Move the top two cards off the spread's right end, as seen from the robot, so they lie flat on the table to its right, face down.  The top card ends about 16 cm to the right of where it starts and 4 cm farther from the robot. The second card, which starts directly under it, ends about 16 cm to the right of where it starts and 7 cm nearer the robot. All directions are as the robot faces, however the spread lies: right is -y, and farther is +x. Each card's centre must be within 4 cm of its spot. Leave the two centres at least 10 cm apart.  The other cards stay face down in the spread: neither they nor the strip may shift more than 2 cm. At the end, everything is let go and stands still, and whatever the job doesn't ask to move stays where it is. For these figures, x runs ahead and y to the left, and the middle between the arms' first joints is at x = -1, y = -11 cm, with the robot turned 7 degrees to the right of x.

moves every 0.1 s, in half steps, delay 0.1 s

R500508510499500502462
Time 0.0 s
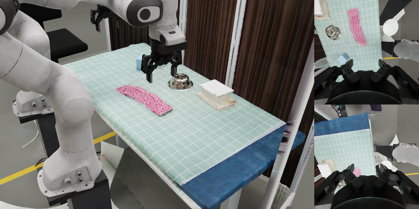C535 R505642488499600500412499452085e402557431 L444641599502600500413502450085e340557540

R497516520498498503462
R496534542495498506465
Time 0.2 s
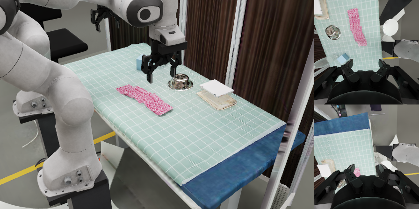C535 R505644489498600499413498452072e403556432 L444641599502600500413502450085e340557540

R497542555494498511474
R499528539497498508484
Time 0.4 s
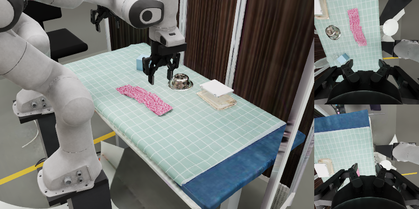C535 R504648495494600497413493451054e408554435 L444641599502600500413502450085e340557540

R501526536496498505493
R495530541495498506500
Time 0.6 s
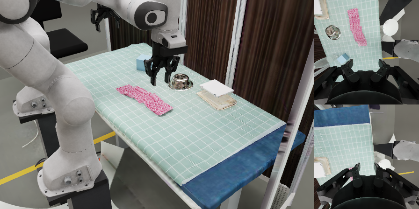C535 R504650497493600496414492450047e413552438 L444641599502600500413502450085e340557540

R491550558493496512500
R502534541497498508500
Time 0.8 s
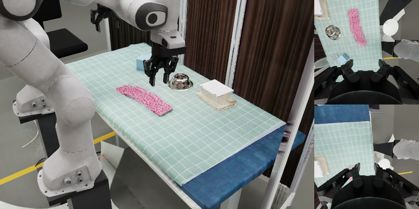C535 R502656504489599493415486449047e418551441 L444641599502600500413502450085e340557540

R503526532496500505500
R493530540495498506500
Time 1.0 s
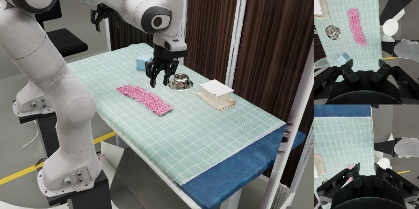C535 R503658506487599492415485449047e422550444 L444641599502600500413502450085e340557540

R490550560492496511500
R502538544497498508500
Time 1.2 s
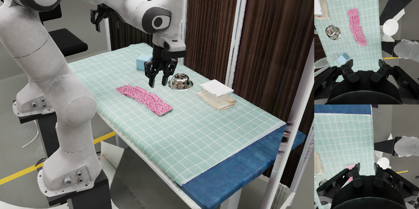C535 R501661510485598489416481448047e426549447 L444641599502600500413502450085e340557540

R504528535497498508500
R494530538497498508500
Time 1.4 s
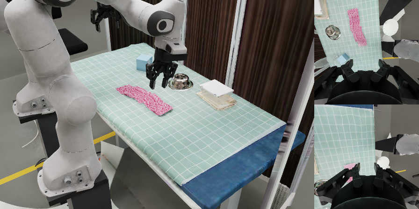C535 R502666515482598488417478448047e433549452 L444641599502600500413502450085e340557540

R491550556492496511500
R499540542495498506500
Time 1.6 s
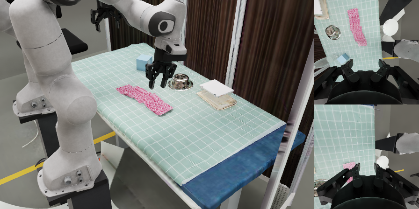C535 R500671521478596485419473447047e439550457 L444641599502600500413502450085e340557540

R502532534495498506500
R497534538495498506500
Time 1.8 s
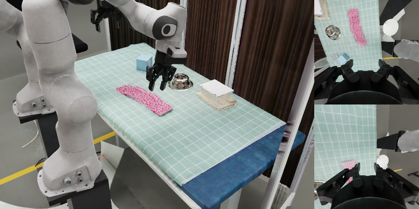C535 R501674524477596484420472447047e444551462 L444641599502600500413502450085e340557540

R493554552492496511500
R500542540494498508500
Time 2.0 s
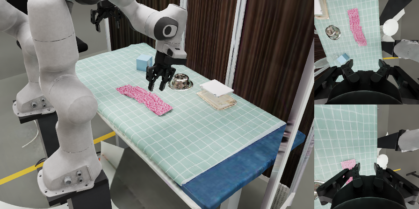C535 R500678528474595482422468447047e448552465 L444641599502600500413502450085e340557540

R505534531495498506500
R498536533495498506500
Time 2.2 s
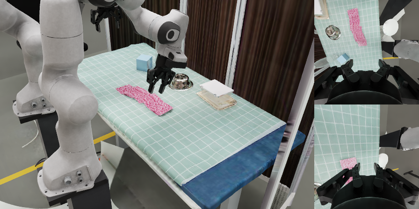C535 R500682532471594480423465447047e454555471 L444641599502600500413502450085e340557540

R492554544493496510500
R499544534495498506500
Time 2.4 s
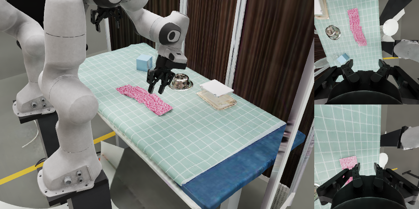C535 R499687535469592478425462446047e457557474 L444641599502600500413502450085e340557540

R504530521498500503500
R502522514
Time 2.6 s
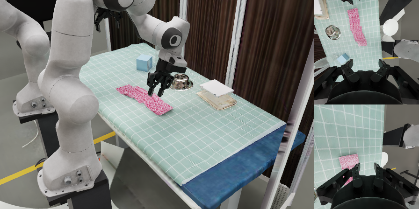C535 R499691539467591476426459447047e462560478 L444641599502600500413502450085e340557540

R497532518498498503500
R498530519
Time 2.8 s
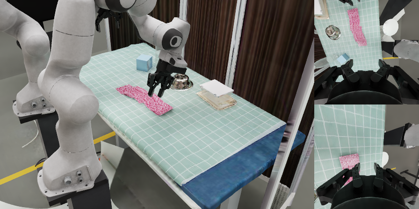C535 R498693540466591476426459447047e463561480 L444641599502600500413502450085e340557540

R502520514
R502508507
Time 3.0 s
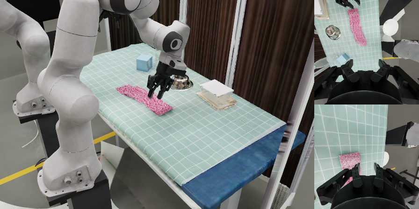C535 R498696542466591475427458446047e465563482 L444641599502600500413502450085e340557540

R500510503
R499514504
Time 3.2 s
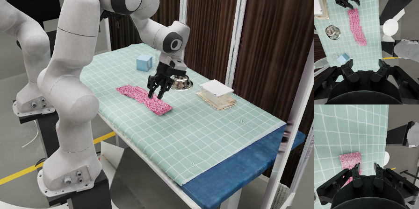C535 R498697542466591475427458446047e466563483 L444641599502600500413502450085e340557540

R501518506
R501518508
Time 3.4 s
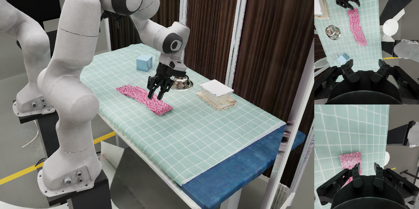C535 R498699543466591475427458446047e466564483 L444641599502600500413502450085e340557540

R502514507
R502508504
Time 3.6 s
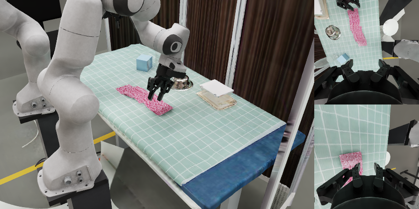C535 R498700543466591475427458446047e467565484 L444641599502600500413502450085e340557540

R502504501
hold
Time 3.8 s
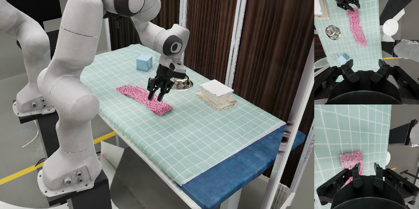C535 R498700543466591475427458446047e467565484 L444641599502600500413502450085e340557540

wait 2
R502512504
R507522508
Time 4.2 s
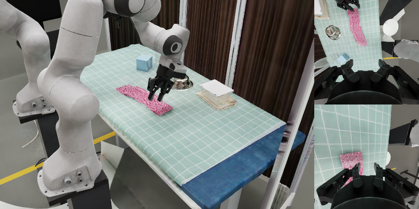C535 R498701543466591475427458446047e468566485 L444641599502600500413502450085e340557540

R508542509
R508554509
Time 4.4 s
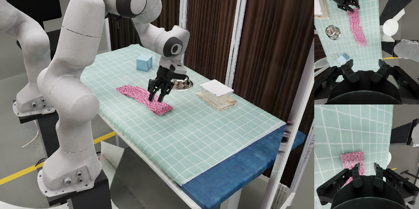C535 R499704544466591475427458446047e469567486 L444641599502600500413502450085e340557540

R506546505
R503532502
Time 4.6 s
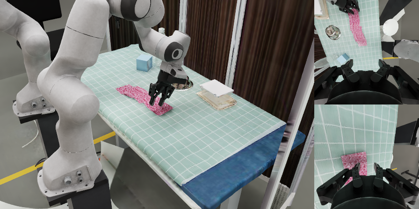C535 R500711545466591475427458446047e472570489 L444641599502600500413502450085e340557540

R507516498
R509520492
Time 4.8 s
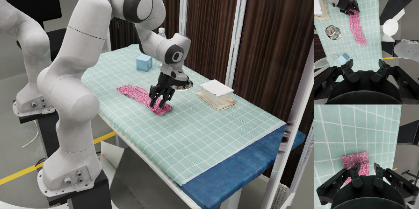C535 R500712545466591475427458446047e473572490 L444641599502600500413502450085e340557540

R516516485
R523508482
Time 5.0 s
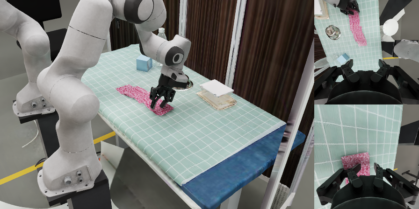C535 R502714544466591475427458447047e474572490 L444641599502600500413502450085e340557540

R528500479
R527498478
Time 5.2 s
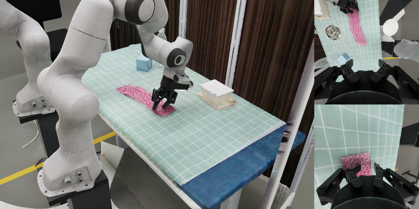C535 R505714542466591475427458446047e475573489 L444641599502600500413502450085e340557540

R526502475
R528506476
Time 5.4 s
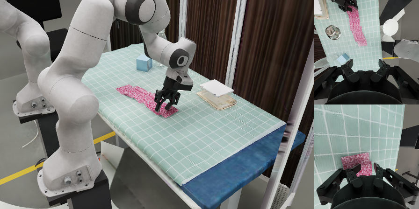C535 R507714540466591475427458446047e476573488 L444641599502600500413502450085e340557540

R530508473
R533510472
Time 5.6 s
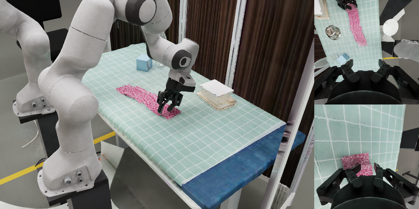C535 R510715538466591475427458446047e476573488 L444641599502600500413502450085e340557540

R532506474
R532504474
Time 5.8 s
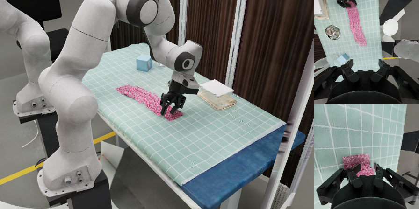C535 R514715534466591475427458446047e478574487 L444641599502600500413502450085e340557540

R530502473
R533502472
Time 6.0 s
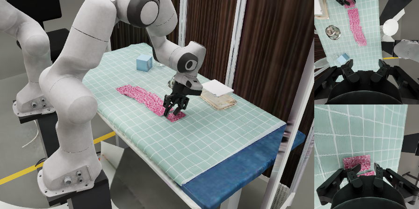C535 R516716532466591475427458446047e479574486 L444641599502600500413502450085e340557540

R533500472
R532502474
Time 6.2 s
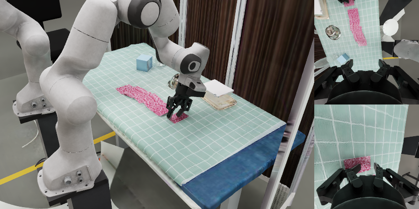C535 R521716529466591475427458446047e480574485 L444641599502600500413502450085e340557540

R530502473
R532502474
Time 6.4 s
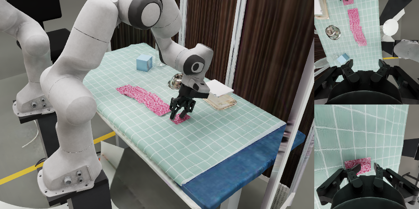C535 R523716527466591475427458446047e481575485 L444641599502600500413502450085e340557540

R533502472
R533500472
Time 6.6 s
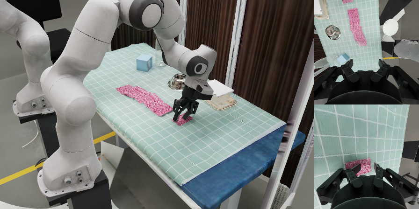C535 R528716523466591475427458446047e482575484 L444641599502600500413502450085e340557540

R518502483
R515502486
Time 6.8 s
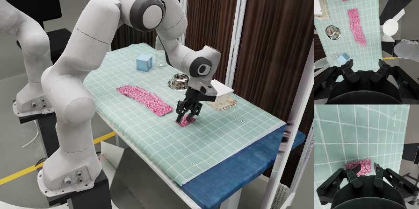C535 R530716521466591475427458447047e483576483 L444641599502600500413502450085e340557540

R515502486
R520502483
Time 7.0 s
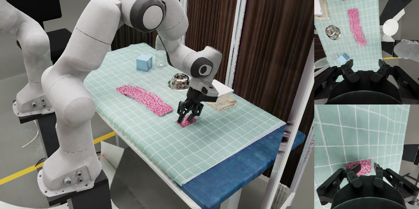C535 R531716520466591475427458446047e484576483 L444641599502600500413502450085e340557540

R515500486
R509500492
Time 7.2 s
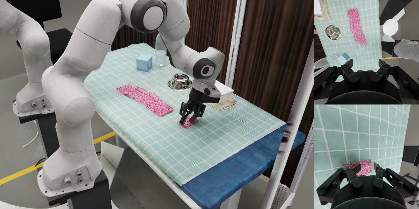C535 R533716519466591475427458446047e484576482 L444641599502600500413502450085e340557540

R508500493
R511502488
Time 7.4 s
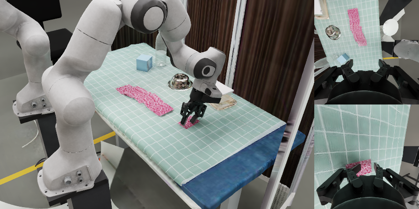C535 R534715518466591475427458446047e485576482 L444641599502600500413502450085e340557540

R512502487
R512502487
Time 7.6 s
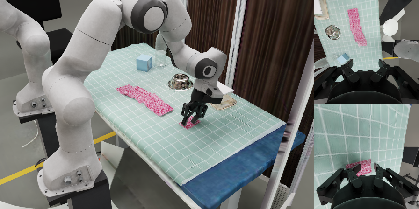C535 R535716517466591475427458446047e485576482 L444641599502600500413502450085e340557540

R508502493
R502502497
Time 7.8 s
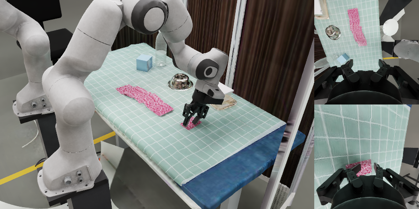C535 R536716516466591475427458446047e485577482 L444641599502600500413502450085e340557540

hold
hold
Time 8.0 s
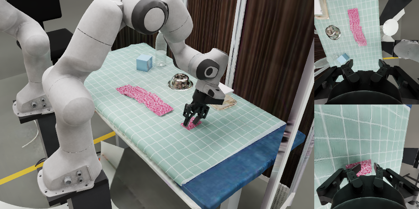C535 R536716516466591475427458446047e485577482 L444641599502600500413502450085e340557540

hold
R500480500
R499460502499500502500
R472442524
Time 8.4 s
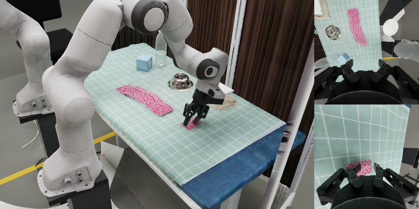C535 R536713516466590475427457447047e484575481 L444641599502600500413502450085e340557540

R445440547
R430464557
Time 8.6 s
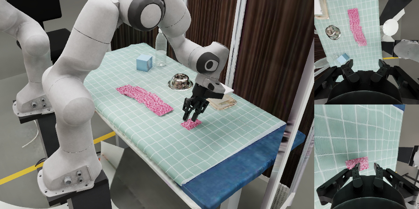C535 R532706521465590474427457446047e481572481 L444641599502600500413502450085e340557540

R440482547
R450492540
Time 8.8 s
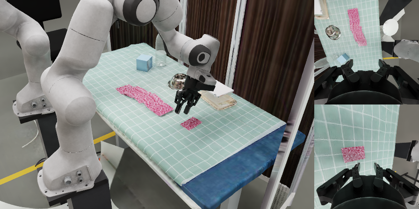C535 R525704527466590474427457446047e477570482 L444641599502600500413502450085e340557540

R471494526
R465494531
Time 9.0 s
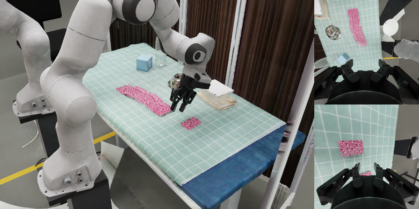C535 R521704530466590474427457446047e476570483 L444641599502600500413502450085e340557540

R458496536
R443498547
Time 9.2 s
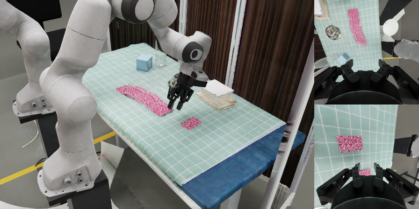C535 R517704533465590474427457447047e475569484 L444641599502600500413502450085e340557540

R461496533
R473498522
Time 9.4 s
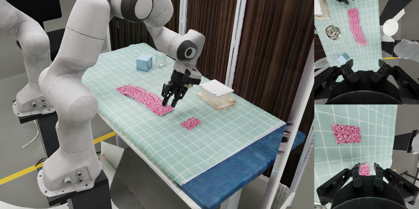C535 R511704538466590474427457446047e474569485 L444641599502600500413502450085e340557540

R477502520
R467504528
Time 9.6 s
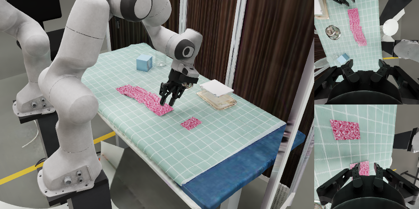C535 R510704540465590474427457447047e473569486 L444641599502600500413502450085e340557540

R468504526
R481502516
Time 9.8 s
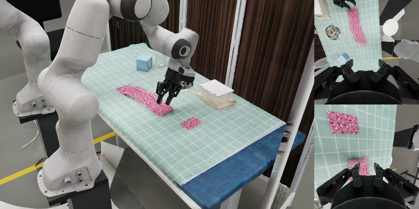C535 R506705543466590474427457446047e472569487 L444641599502600500413502450085e340557540

R491500508
R490502510
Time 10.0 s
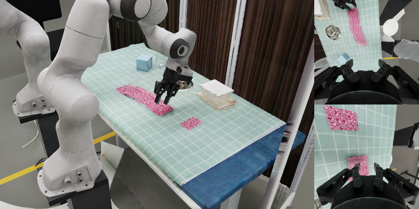C535 R505705544466590474427457447047e472569487 L444641599502600500413502450085e340557540

R489502512
R488502513
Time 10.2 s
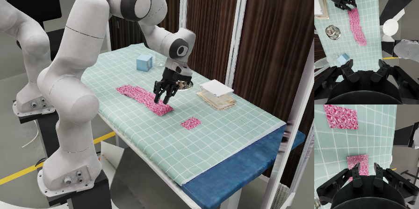C535 R504705545466590474427457446047e472570488 L444641599502600500413502450085e340557540

R489500512
R489500512
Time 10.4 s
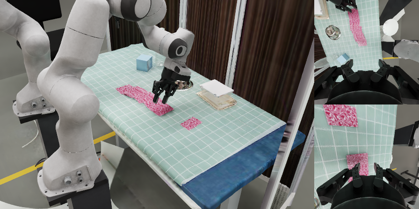C535 R503705545466590474427457447047e472570488 L444641599502600500413502450085e340557540

R490500510
R494500505
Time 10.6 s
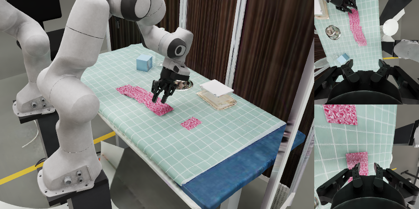C535 R502705547466590474427457446047e471570488 L444641599502600500413502450085e340557540

hold
hold
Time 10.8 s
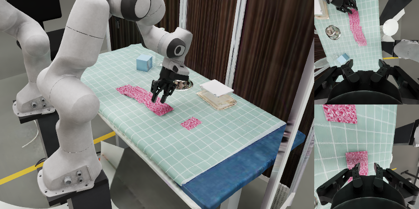C535 R502705547466590474427457447047e471570488 L444641599502600500413502450085e340557540

hold
R501510498
R502522494503502500500
R502534494
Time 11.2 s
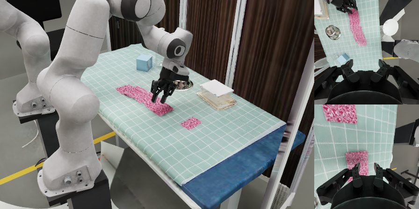C535 R502707547466590475427457447047e472570489 L444641599502600500413502450085e340557540

R501536496
R500528497
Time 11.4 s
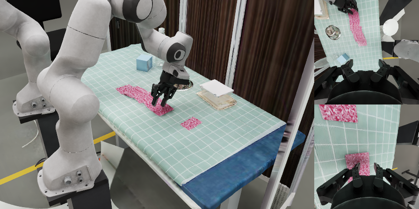C535 R502710546465591476427458447047e473571489 L444641599502600500413502450085e340557540

R499522494
R496516485
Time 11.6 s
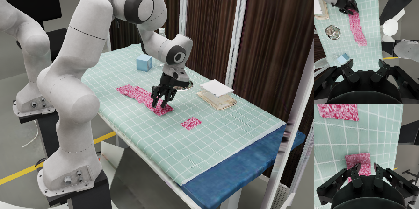C535 R502713545465591476427458447047e474573490 L444641599502600500413502450085e340557540

R496510475
R495500469
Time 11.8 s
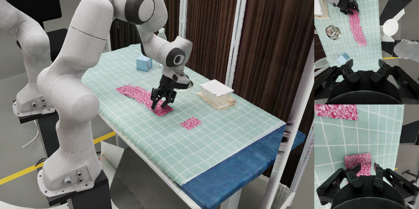C535 R502714544465591476427457447047e474573490 L444641599502600500413502450085e340557540

R496496465
R496500462
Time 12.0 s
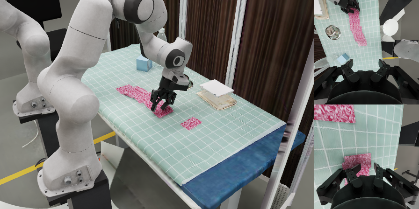C535 R501714541465591476427458447047e474572489 L444641599502600500413502450085e340557540

R497506460
R498508459
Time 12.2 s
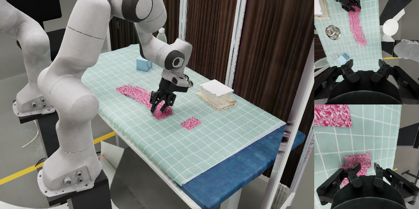C535 R501714537465591476427458447047e473570487 L444641599502600500413502450085e340557540

R498506459
R501502458
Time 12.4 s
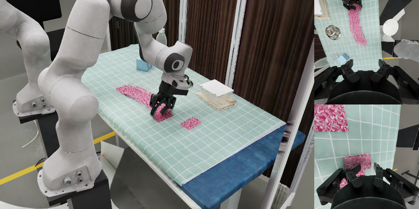C535 R501715533465591476427457447047e473569486 L444641599502600500413502450085e340557540

R501500458
R504500458
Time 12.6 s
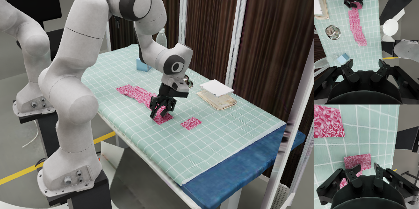C535 R501715529465591476427458447047e472568484 L444641599502600500413502450085e340557540

R504500458
R507500458
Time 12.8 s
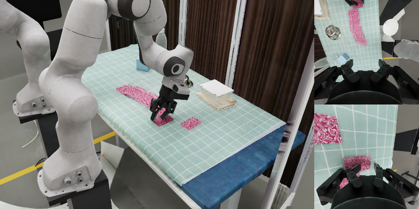C535 R501715524465591476427458447047e472567482 L444641599502600500413502450085e340557540

R507502458
R508500459
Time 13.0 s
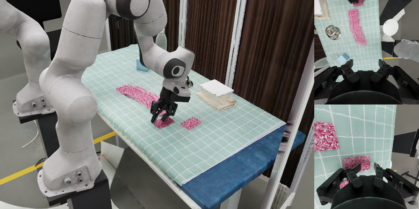C535 R502716519465591476427458447047e472566481 L444641599502600500413502450085e340557540

R509500457
R511500458
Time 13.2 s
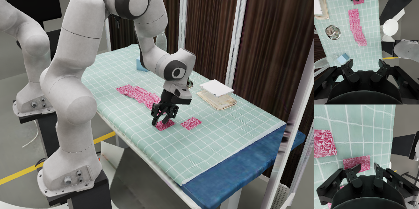C535 R503716516465591476427458447047e472565480 L444641599502600500413502450085e340557540

R513500460
R513500460
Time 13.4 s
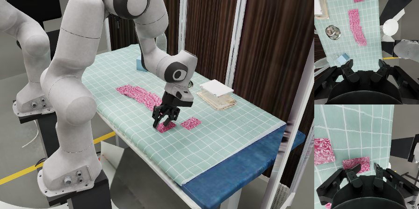C535 R504716512465591476427458447047e472565478 L444641599502600500413502450085e340557540

R514500461
R509500474
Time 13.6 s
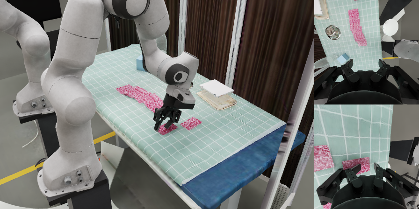C535 R506716507465591476427458447047e472564477 L444641599502600500413502450085e340557540

R508500479
R507500480
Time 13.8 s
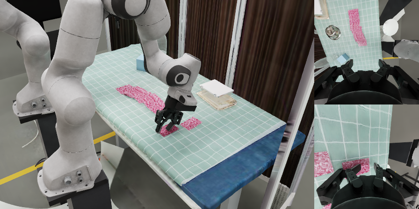C535 R507716506465591476427458447047e472564476 L444641599502600500413502450085e340557540

R511500476
R508500483
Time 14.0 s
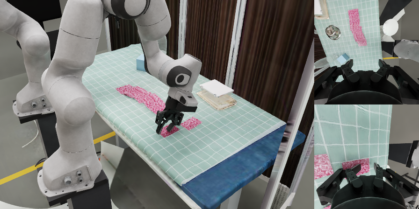C535 R508716504465591476427458447047e472564475 L444641599502600500413502450085e340557540

R506500489
R504500488
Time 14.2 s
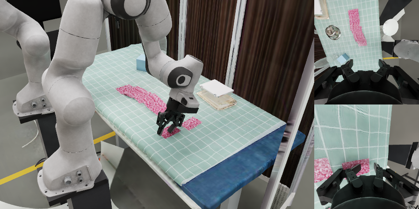C535 R508716502465591476427458447047e473564475 L444641599502600500413502450085e340557540

R508500483
R509500482
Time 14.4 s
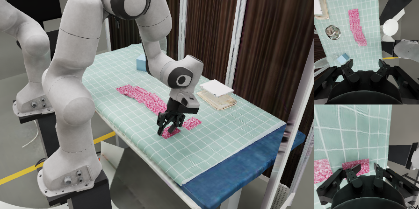C535 R509716501465591476427458447047e473564475 L444641599502600500413502450085e340557540

R508500483
R504500491
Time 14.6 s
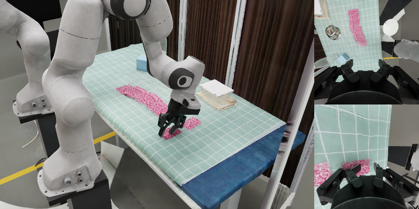C535 R510716500465591476427458447047e473564474 L444641599502600500413502450085e340557540

R501498496
hold
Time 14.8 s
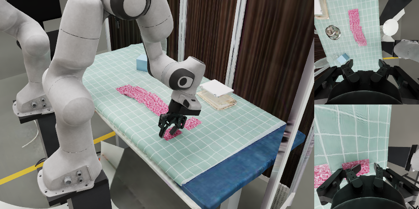C535 R510716499465591476427458447047e473564474 L444641599502600500413502450085e340557540

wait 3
R498482499
R500466497497498500500
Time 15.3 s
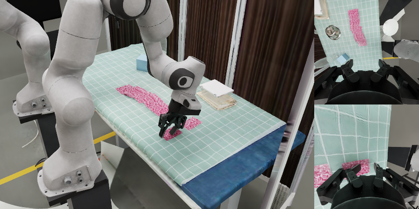C535 R510715499465591476427458447047e472563474 L444641599502600500413502450085e340557540

R502436497501498496538
R505422496507500490538
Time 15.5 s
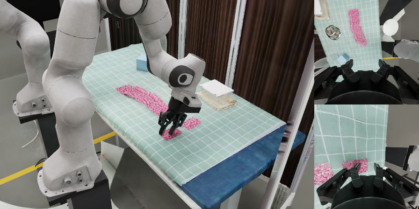C535 R510711499466591475427458446048e469561472 L444641599502600500413502450085e340557540

R507412488512500484535
R507412480516500482526
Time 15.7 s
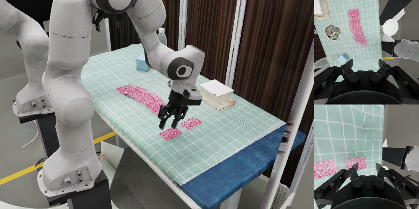C535 R512700498472594479425465445067e460555466 L444641599502600500413502450085e340557540

R513422480514500481518
R513430480513500482509
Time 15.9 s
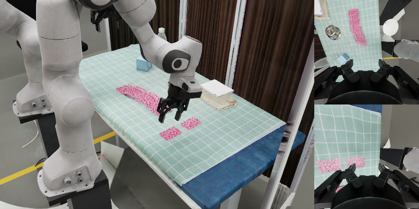C535 R513693496478596483423472443080e453552461 L444641599502600500413502450085e340557540

R512452484508500489500
R510466487508500493500
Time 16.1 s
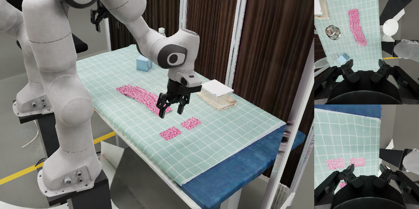C535 R514686495483598487421479442085e445550456 L444641599502600500413502450085e340557540

R505486494
R501496498
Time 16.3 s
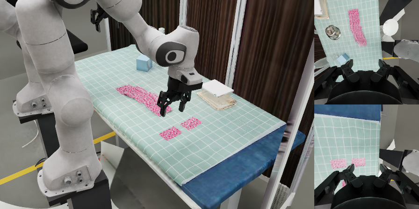C535 R515683493485598489421482442085e442549454 L444641599502600500413502450085e340557540

hold
hold
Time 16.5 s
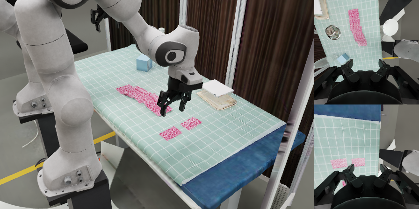C535 R515683493485598489421482442085e441549454 L444641599502600500413502450085e340557540

hold
hold
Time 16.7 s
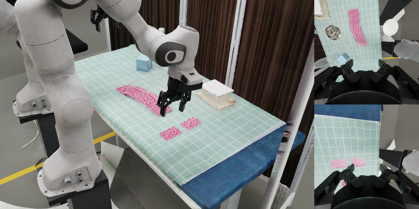C535 R515683493485598489421482442085e441549454 L444641599502600500413502450085e340557540

hold
hold
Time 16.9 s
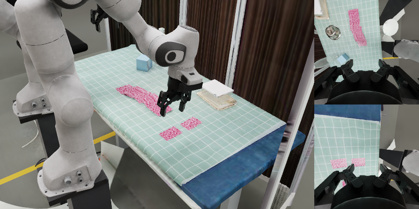C535 R515683493485598490421482442085e441549454 L444641599502600500413502450085e340557540

hold
hold
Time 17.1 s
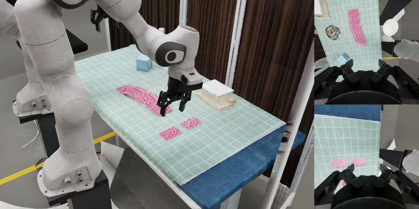C535 R515683493485598490421482442085e441549454 L444641599502600500413502450085e340557540

hold
hold
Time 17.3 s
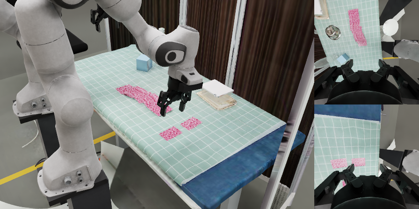C535 R515683493485598490421482442085e441549454 L444641599502600500413502450085e340557540

hold
hold
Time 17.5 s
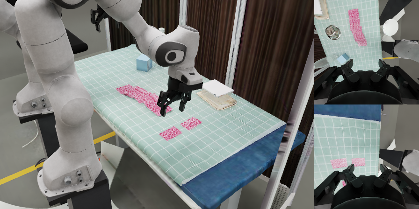C535 R515683493485598490421482442085e441549454 L444641599502600500413502450085e340557540

hold
hold
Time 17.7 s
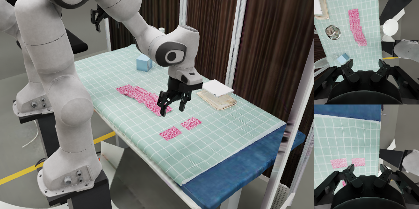C535 R515683493485598490421482442085e441549454 L444641599502600500413502450085e340557540

done
